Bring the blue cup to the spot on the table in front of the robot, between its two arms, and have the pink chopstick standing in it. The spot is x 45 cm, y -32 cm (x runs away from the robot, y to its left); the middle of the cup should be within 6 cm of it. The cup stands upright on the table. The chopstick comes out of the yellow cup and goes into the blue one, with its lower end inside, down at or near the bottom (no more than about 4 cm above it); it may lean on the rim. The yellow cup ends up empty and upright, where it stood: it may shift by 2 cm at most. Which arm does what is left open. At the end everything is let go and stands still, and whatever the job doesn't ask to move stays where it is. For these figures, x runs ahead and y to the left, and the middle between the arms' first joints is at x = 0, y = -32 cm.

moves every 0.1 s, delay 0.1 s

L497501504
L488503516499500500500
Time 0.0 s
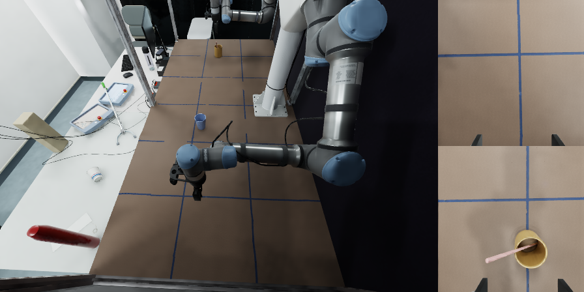C555 R497697734506600500506500600089 L477696333504600505508494600089

L475507536497500500500
L460512562496500500500
L448518590495501500500
L440524620495501501500
L452520601496501501500
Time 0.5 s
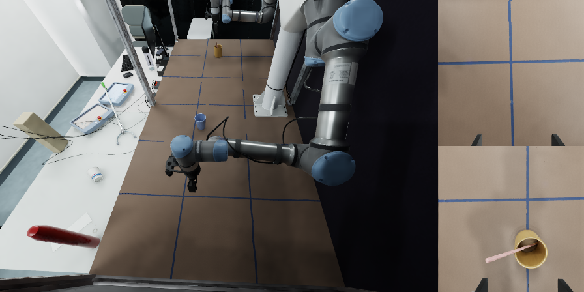C555 R497697734506600500506500600089 L467700348504600502508498600089

L454525623497501502500
L469519593
L470525620
L474531647501500502500
L481526624
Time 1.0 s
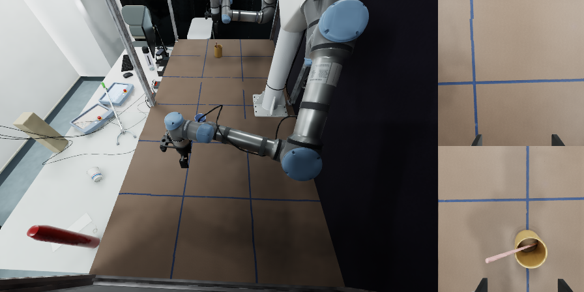C555 R497697734506600500506500600089 L455707382503600499508501600089

L488530648503499502500
L495522610502499502500
L503526631504499502500
L505519600503499501500
L513521621505499501500
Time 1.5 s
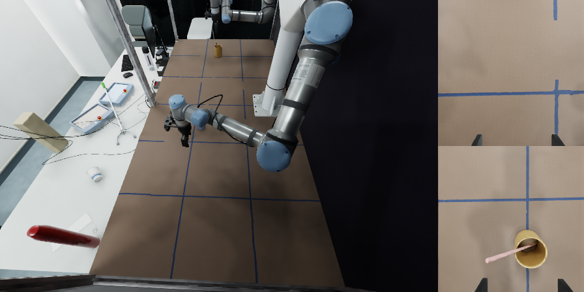C555 R497697734506600500506500600089 L453715420501600501507498600089

L521522632507498501500
L519517608506499501500
L525516610506498500500
L526513598506499500500
L523510580505499500500
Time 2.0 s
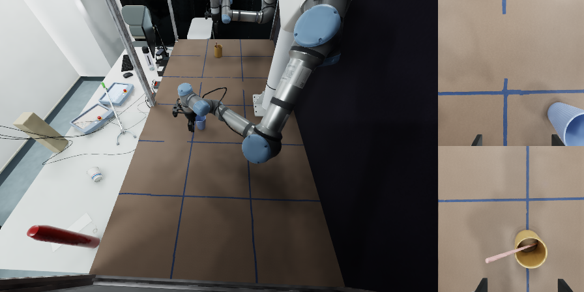C555 R497697734506600500506500600089 L458721454500600507506493600089

L517506557504499500500
L511503535
L506501520
L503500511
L502499506
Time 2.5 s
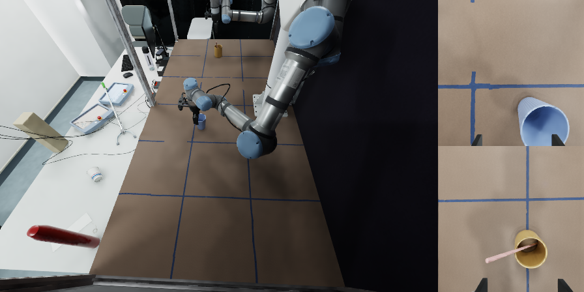C555 R497697734506600500506500600089 L462723467501599510505490599089

L501499503
hold
hold
hold
hold
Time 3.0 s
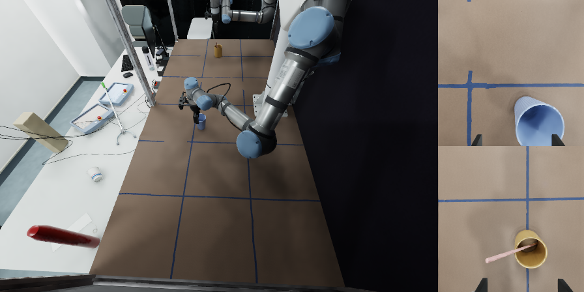C555 R497697734506600500506500600089 L463723468500599511505489599089

hold
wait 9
L501505501500500500487
L503511502500500500487
L504516503500500500473
L505521504500500500473
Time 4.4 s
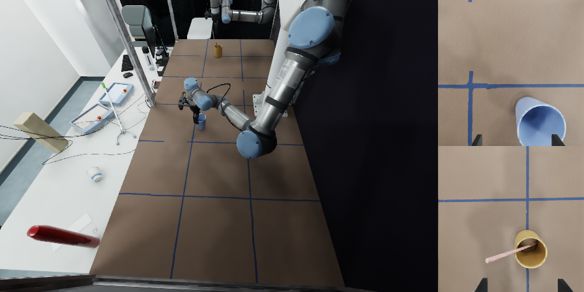C555 R497697734506600500506500600089 L463723468500599511505489599085

L506524505499500499467
L506525504499500499473
L505526504499500500467
L504526505500500500474
L503525505500501500478
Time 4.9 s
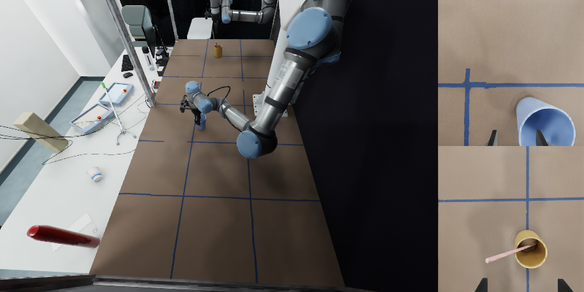C555 R497697734506600500506500600089 L464731468501600510504490599048

L502524505500501500484
L502518504500501500460
L502513504500500500465
L502508504500500500466
L501505503500500500468
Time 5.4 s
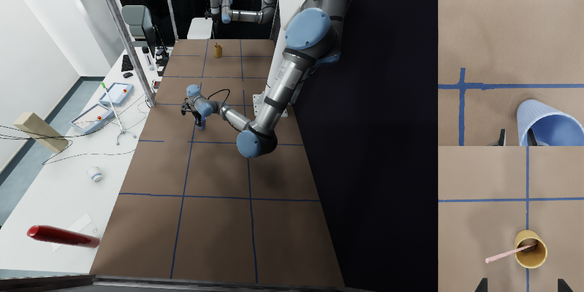C555 R497697734506600500506500600089 L464736469501600510504490599023

L501503503500500500477
L501502503500500500492
L502493502500500500494
L503484503500500500494
L507468514500500500494
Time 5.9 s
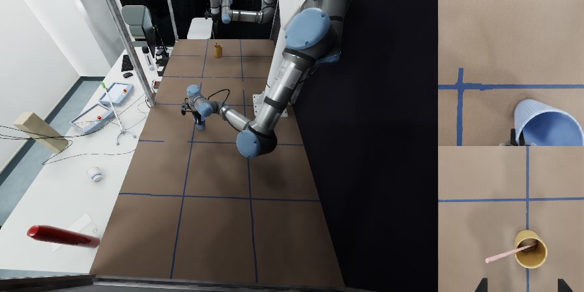C555 R497697734506600500506500600089 L464736469501600510504490599006

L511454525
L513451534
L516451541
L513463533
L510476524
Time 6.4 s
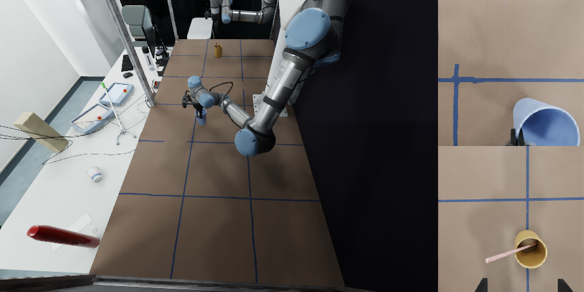C555 R497697734506600500506500600089 L468723477500600510504490599000

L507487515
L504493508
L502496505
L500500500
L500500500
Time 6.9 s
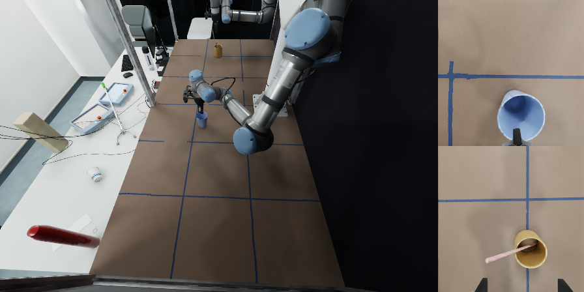C555 R497697734506600500506500600089 L469720481500600510504490599000

hold
hold
L500501499500500500536
L500502499500500500536
L500502499500500500536
L500502499500500500536
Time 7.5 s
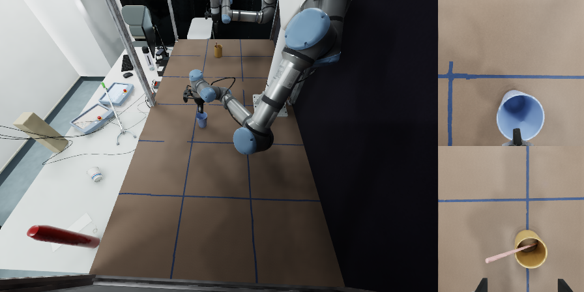C555 R497697734506600500506500600089 L469720481500599510504490599010

L499506496500500500526
L498509494500500500510
L497513491
L497515490
L497517488
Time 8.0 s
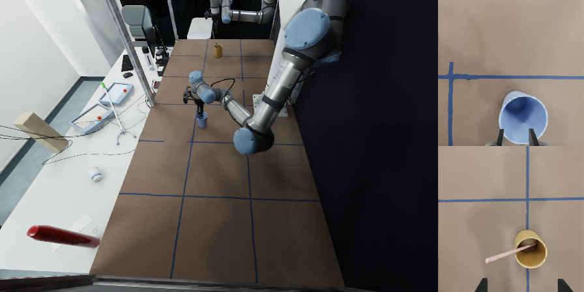C555 R497697734506600500506500600089 L468722479500599510504490599036

L497518488
L497519488
L497519489
L497520491
L497520493
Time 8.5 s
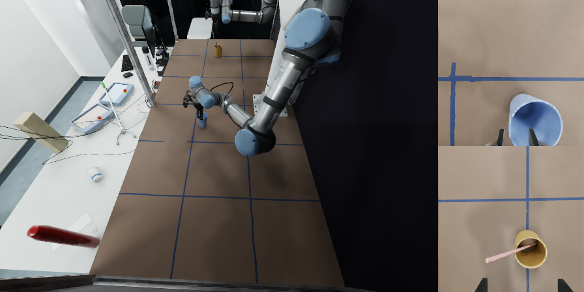C555 R497697734506600500506500600089 L468728476500599510504490599036

L498521495
L498522497
L499521499
L499520500
L500516501500501500464
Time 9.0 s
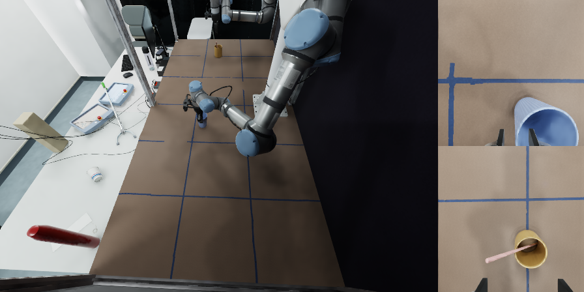C555 R497697734506600500506500600089 L467734475500599510504490599036

L500511501500501500464
L500506501500501500464
L500503501
L499501502500500500474
L499500502500500500490
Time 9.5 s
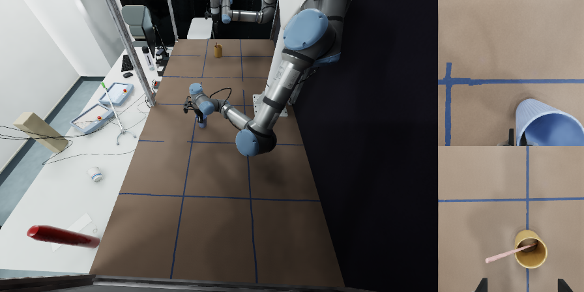C555 R497697734506600500506500600089 L467737475500599510505490599006

L500491502500500500494
L501482502500500500494
L506466512500500500494
L509452523
L512448533
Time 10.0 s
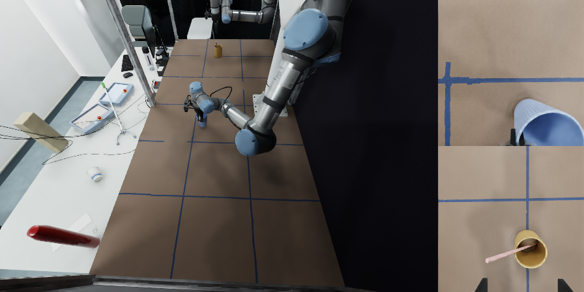C555 R497697734506600500506500600089 L468733476501599510505490599006

L515449539
L512462532
L509475522
L506486513
L503492507
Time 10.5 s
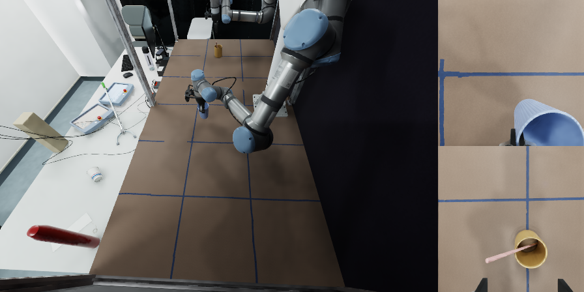C555 R497697734506600500506500600089 L471721485500599510505490599006

L502495504
L501497502
L501498501
hold
hold
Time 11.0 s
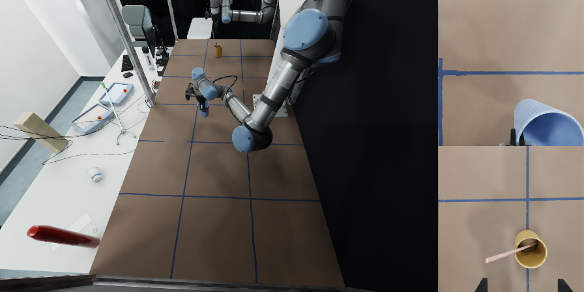C555 R497697734506600500506500600089 L472720486500599510505490599006

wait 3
L507509528
L529525592
L559536655
L555532643
L546523610
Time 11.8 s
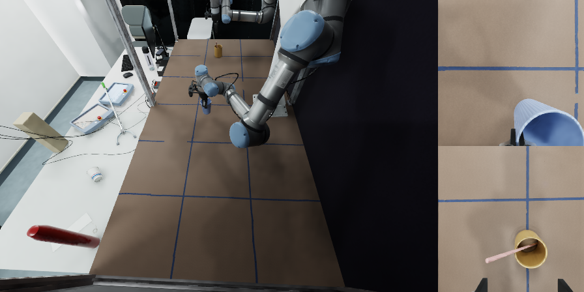C555 R497697734506600500506500600089 L477724504500599510505490599006

L546517595
L532510562
L523507543
L513504525
L507502513
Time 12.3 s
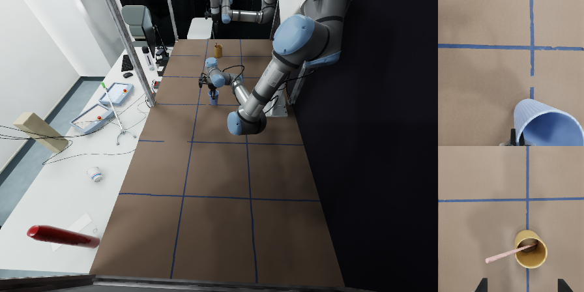C555 R497697734506600500506500600089 L490730530500599510505490599006

L503501506
L501501502
hold
L499500498
L499500498
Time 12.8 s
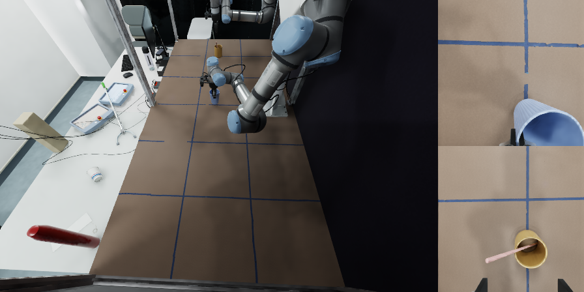C555 R497697734506600500506500600089 L491730533500599510505490599006

L499500498
L499500498
L499500498
L499499498
L499499499
L499498500
L499499500
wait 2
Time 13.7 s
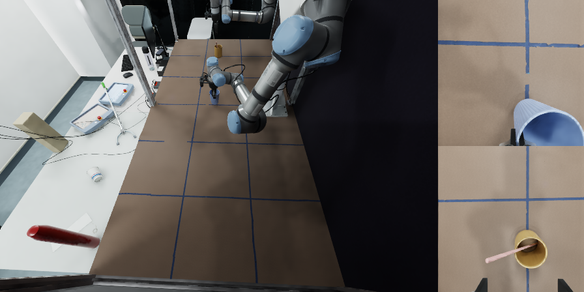C555 R497697734506600500506500600089 L491730533500599510505490599006

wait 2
L500504501
L500508501
L500513501
L500518501
L501518501
L502518501
L502514500500499499524
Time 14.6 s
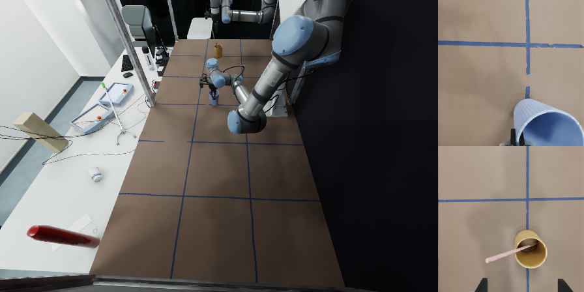C555 R497697734506600500506500600089 L490733533500599510505490599006

L502510500500499499524
L502507500500499499524
L502505500500500499524
L502504500500500500518
L502503500
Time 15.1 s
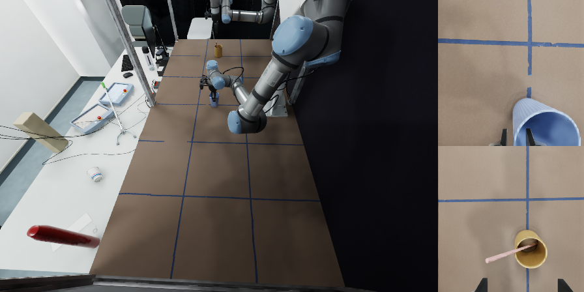C555 R497697734506600500506500600089 L490736533501599511504489599030

L502489499
L501475497
L500452489
L498434481
L496427462
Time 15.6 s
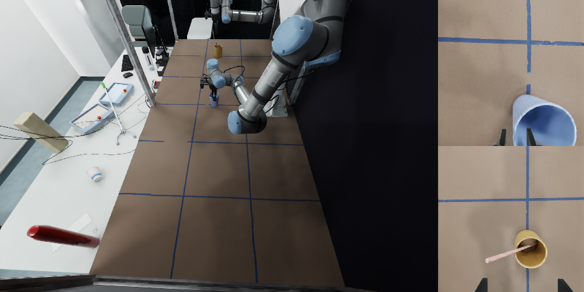C555 R497697734506600500506500600089 L491730532501599510505490599030

L496427447
L496444453
L496447445
L496448440
L496445432
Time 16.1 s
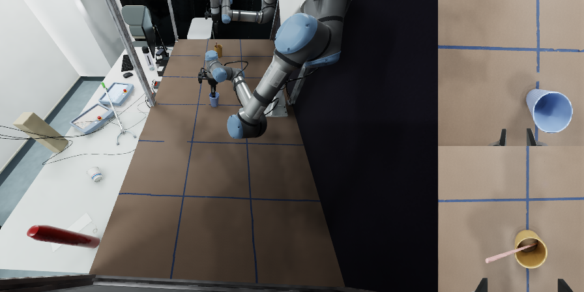C555 R497697734506600500506500600089 L490711518501599510505490599030

L496455445
L496453441
L496451438
L496446430
L497456444
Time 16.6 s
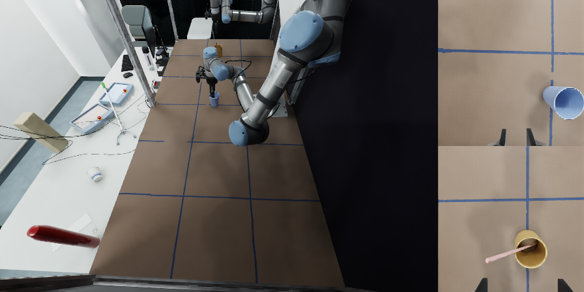C555 R497697734506600500506500600089 L489697499501599510505490599030

L497458446
L497460448
L498469460
L498477472
L499485483
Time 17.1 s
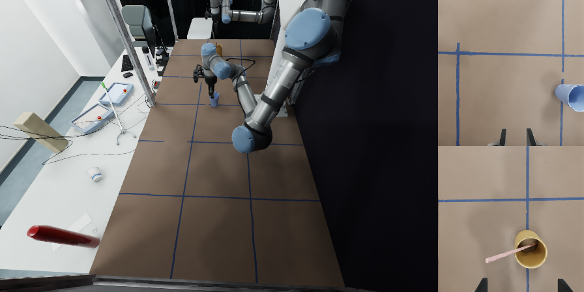C555 R497697734506600500506500600089 L489686484501599510504489599030

L499491491
L499494496
L499496498
L499497499
L499498499
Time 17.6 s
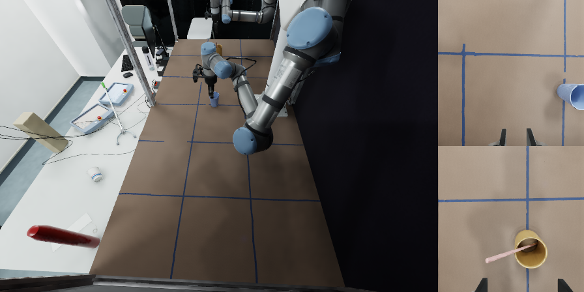C555 R497697734506600500506500600089 L488684482501599511504489599030

hold
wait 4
R500501498502500499500
R500505494507500497500
R500509487515500495500
R500512479524500493500
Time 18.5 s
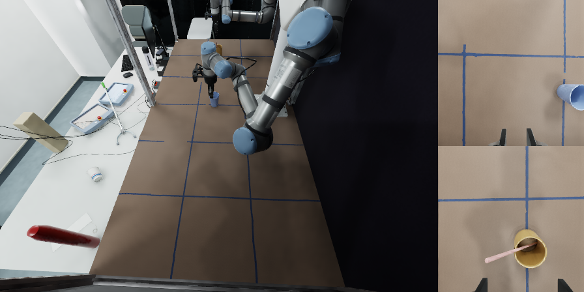C555 R497698734508600503506497600089 L488684482500599511505489599030

R499512472532499493500
R498509466537498495500
R496504461539496498500
R494499459538494501500
R493496461533493503500
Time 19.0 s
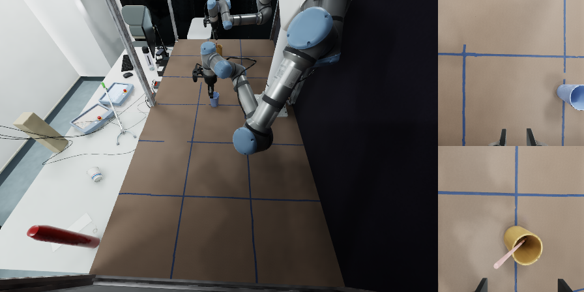C555 R497701725513592537504462593089 L488684482500599511504489599030

R494494468525494504500
R495495478516495503500
R497496486509497502500
R498498492505498501500
R499499496
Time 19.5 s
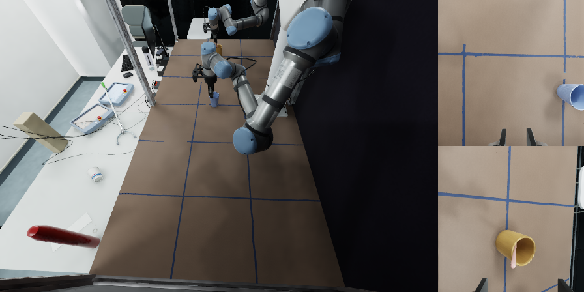C555 R495700718509583556500444583089 L488684482500599511505489599030

R499499498
hold
hold
hold
hold
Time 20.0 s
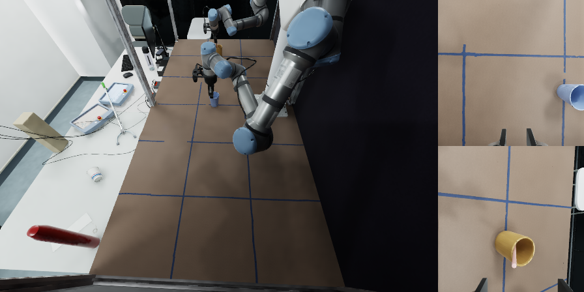C555 R495700717508582557500443582089 L488684482500599511505489599030

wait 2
R500505502500501500490
R500510503500501500490
R500516505500501500481
R501520507500501500481
R501522508501501500476
R502523509501500500481
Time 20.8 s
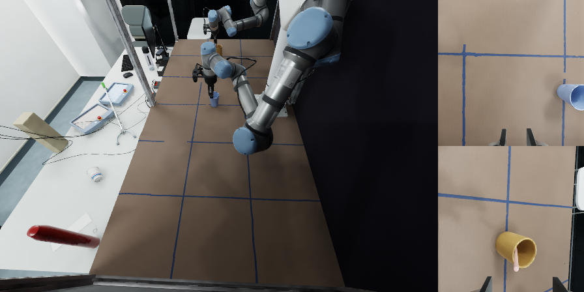C555 R495702718508582557501443582077 L488684482500599511504489599030

R502523510501500500476
R502522511501500500481
R502522513501500500476
R502521513501501499481
R502521514501501499477
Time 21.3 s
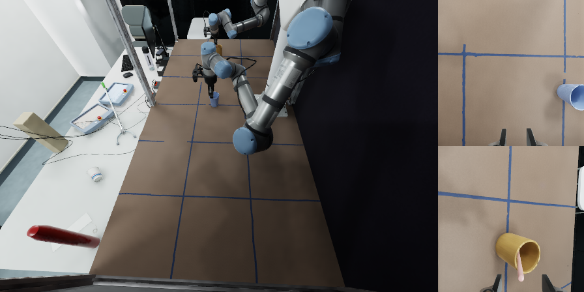C555 R495709721508581558501442582051 L488684482500599511504489599030

R503521515501501499482
R503520515501500500486
R503519514500500500491
R502514511500500500495
R502510508
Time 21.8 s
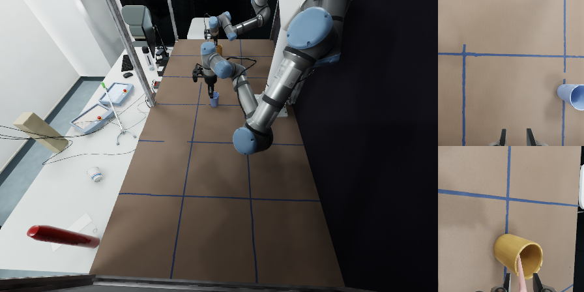C555 R496715724509581558501442581033 L488684482500599511504489599030

R501506505500500500468
R501505504500500500468
R501503503500500500468
R501503502
R501502502500500500476
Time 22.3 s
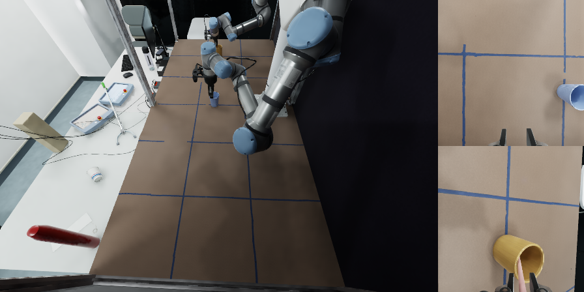C555 R496716725508581558501442581009 L488684482500599511504489599030

R501502502500500500491
R501491499500500500493
R501481497500500499493
R500460493500501499493
R499442488
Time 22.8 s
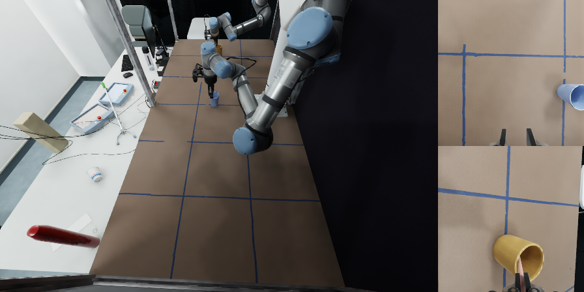C555 R496714725509581558501442581008 L488684482500599511504489599030

R497428483
R497420481
R496420472
R495422463
R494431456
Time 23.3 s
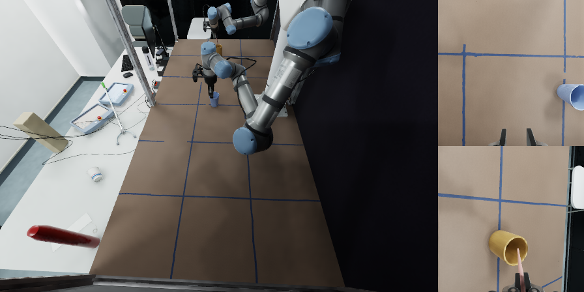C555 R495693719509581558501442581008 L488684482500599511504489599030

R494440451
R496458461
R497472473
R499484484
R499492492
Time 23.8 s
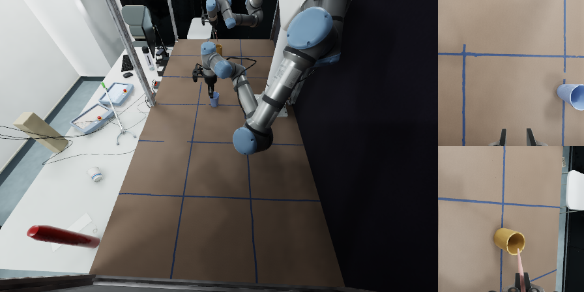C555 R493679708509581558501442581008 L488684482500599511504489599030

R500496496
R500497498
R500498498
hold
hold
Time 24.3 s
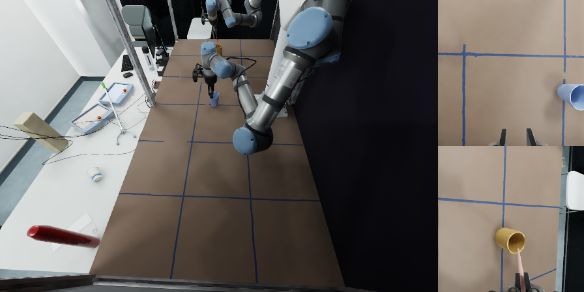C555 R493678707509581558501442581008 L488684482500599511505489599030

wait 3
R499498498
R499495494
R498490488
R498486482
R498488484
R499492488
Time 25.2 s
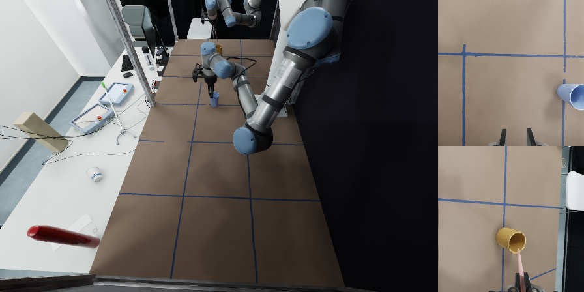C555 R493675704509581558501442581008 L488684482500599511505489599030

R499496492
R500498496
R500499498
hold
hold
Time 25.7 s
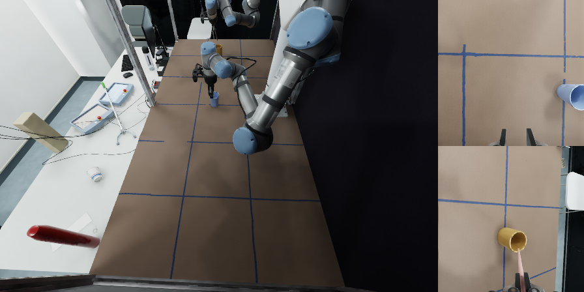C555 R493674702509581558501442581008 L488684482500599511505489599030

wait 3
R496503494
R485511476496501500493
R470522448492502500493
R454535413486504500493
R440544373480506499493
R451536391483505498493
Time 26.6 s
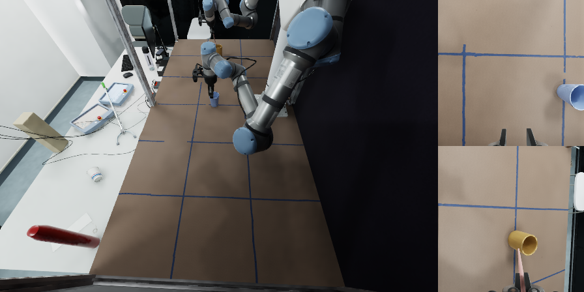C555 R485680688510585551503448586008 L488684482500599511505489599030

R448537362480507497493
R464526395485505497493
R462527360481507495493
R472519391485505496493
R472518352481507493493
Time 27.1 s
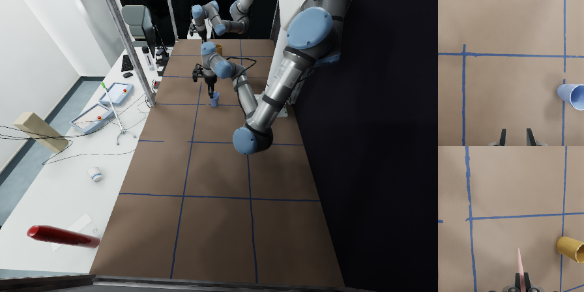C555 R472689654515592535506464593008 L488684482500599511505489599030

R480512385486506494493
R483508347482507491493
R489504381487506493493
R495498348483507490493
R498497383487506493493
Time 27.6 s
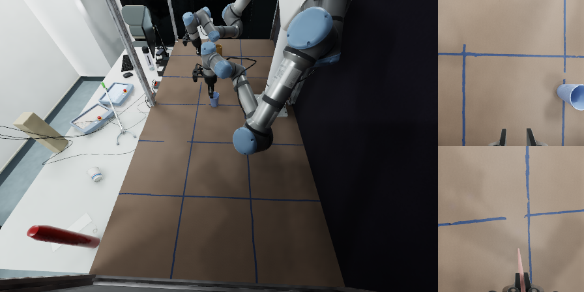C555 R465692611524596516511480597008 L488684482500599511505489599030

R505490357485507490493
R506491391489505492493
R512484372487506490493
R518478367487506488493
R515481393490505491493
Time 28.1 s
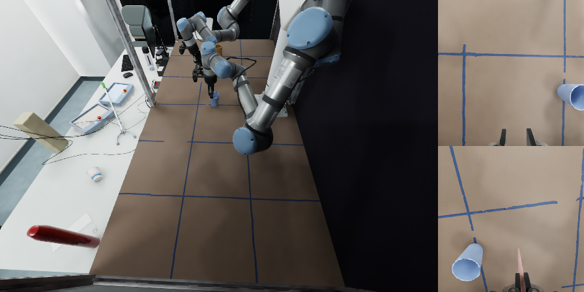C555 R467689573534594501516493598008 L488684482500599511505489599030

R517479400490505491493
R515483424493504493493
R511487447495503495493
R507492467497502496493
R503496482
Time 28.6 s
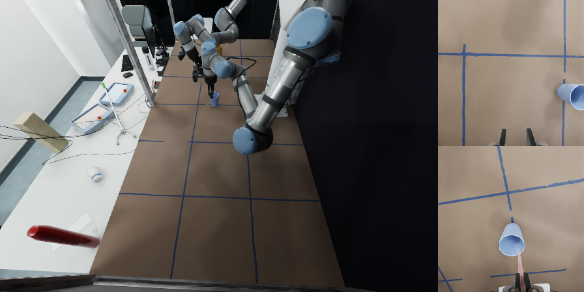C555 R471684548541591492520500598008 L488684482500599511505489599030

R501498491
R500499496
hold
hold
hold
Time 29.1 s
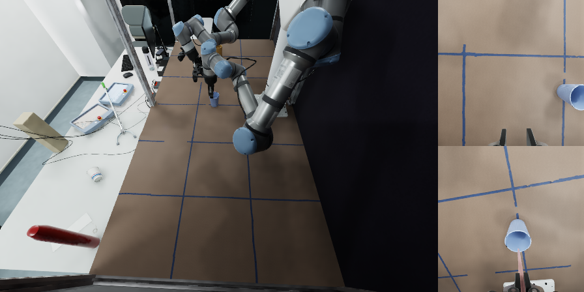C555 R472683546542590491520500598008 L488684482500599511505489599030

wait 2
R500505501
R500509501
R501515501
R501520501
R501523502
R501525502
R502525502
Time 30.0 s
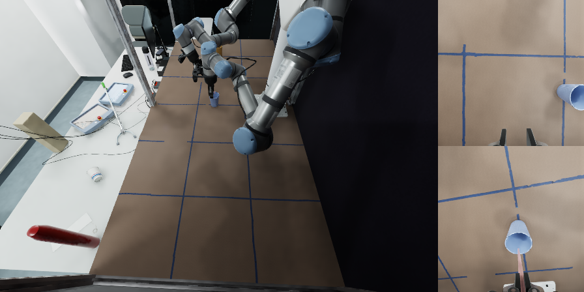C555 R472687545542590491520500598008 L488684482500599511505489599030

R502526502
R503526502
R503526501
R504525501
R504525501
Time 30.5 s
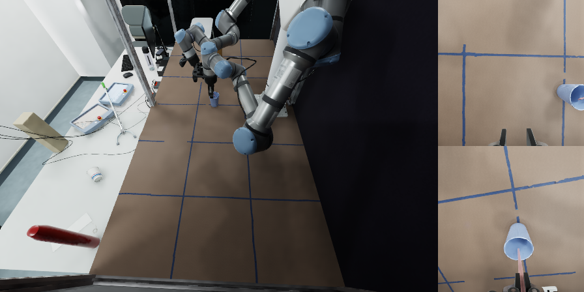C555 R473695545542590491520500598008 L488684482500599511505489599030

R504525501
R504525501
R504525501
R504525502
R504525502
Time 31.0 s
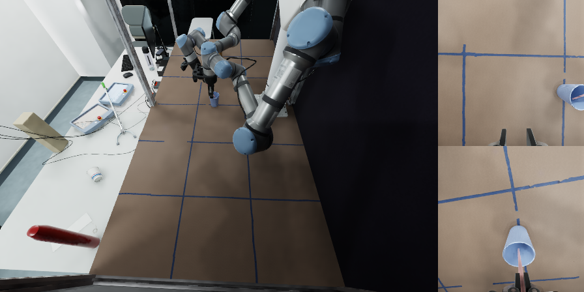C555 R474702545542590491520500598008 L488684482500599511505489599030

R503526502
R503526501
R504526501
R504525501
R504525501
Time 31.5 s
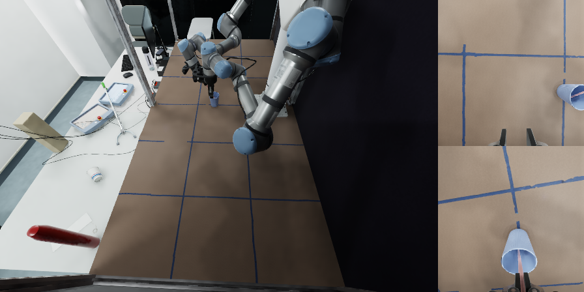C555 R475708545542590491520500598008 L488684482500599511505489599030

R503523502
R503520502
R502515502500500501533
R502511502500500501533
R501508502500500500533
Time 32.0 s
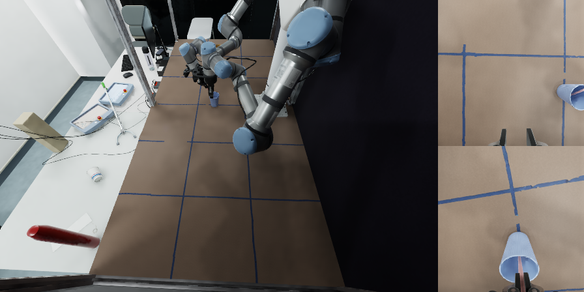C555 R476714545542590491520500598008 L488684482500599511505489599030

R501505502500500500533
R500503501500500500526
R500503502500500500511
R496493502
R492482503
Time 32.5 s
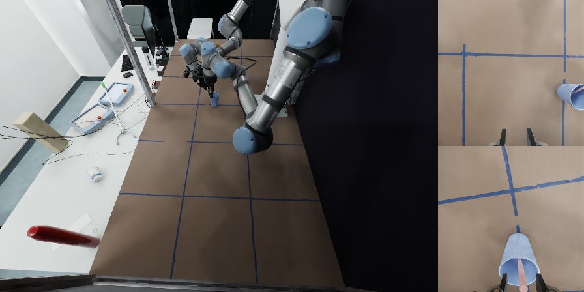C555 R476715545542590491520501598041 L488684482500599511505489599030

R484462504
R476443505
R473434504
R473432504
R479447503
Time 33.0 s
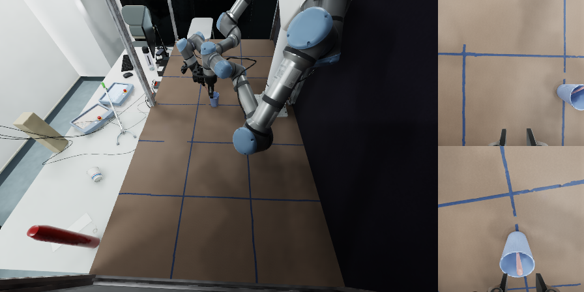C555 R472705546542590491520500598041 L488684482500599511505489599030

R486463502
R491477500
R495486500
R497491499
R498493499
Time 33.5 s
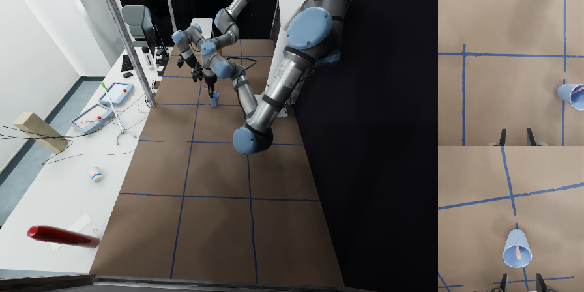C555 R468695547542590491520500598041 L488684482500599511505489599030

R498495499
R499496499
R500498499
hold
hold
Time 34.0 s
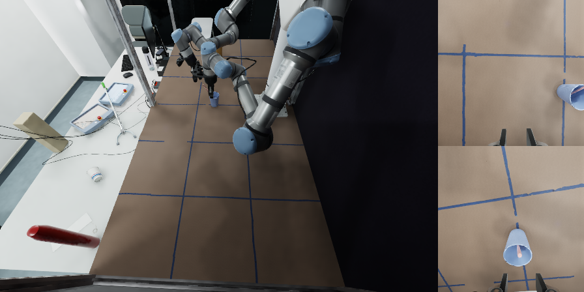C555 R467693547542590491520501598041 L488684482500599511505489599030

hold
hold
hold
hold
hold
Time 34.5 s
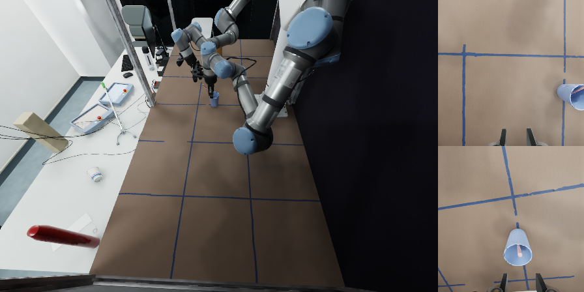C555 R467693547542590491520501598041 L488684482500599511505489599030

hold
hold
hold
hold
hold
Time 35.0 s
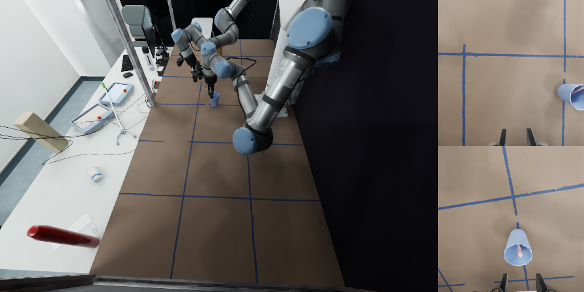C555 R467694547542590491520501598041 L488684482500599511505489599030

hold
hold
hold
hold
hold
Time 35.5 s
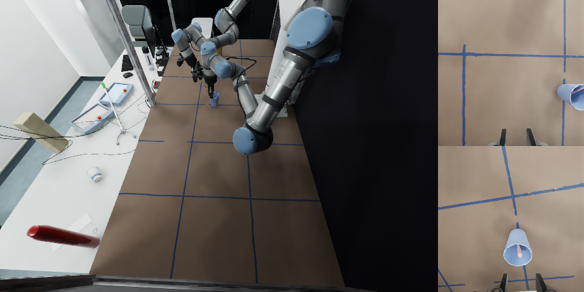C555 R467694547542590491520501598041 L488684482500599511505489599030

done
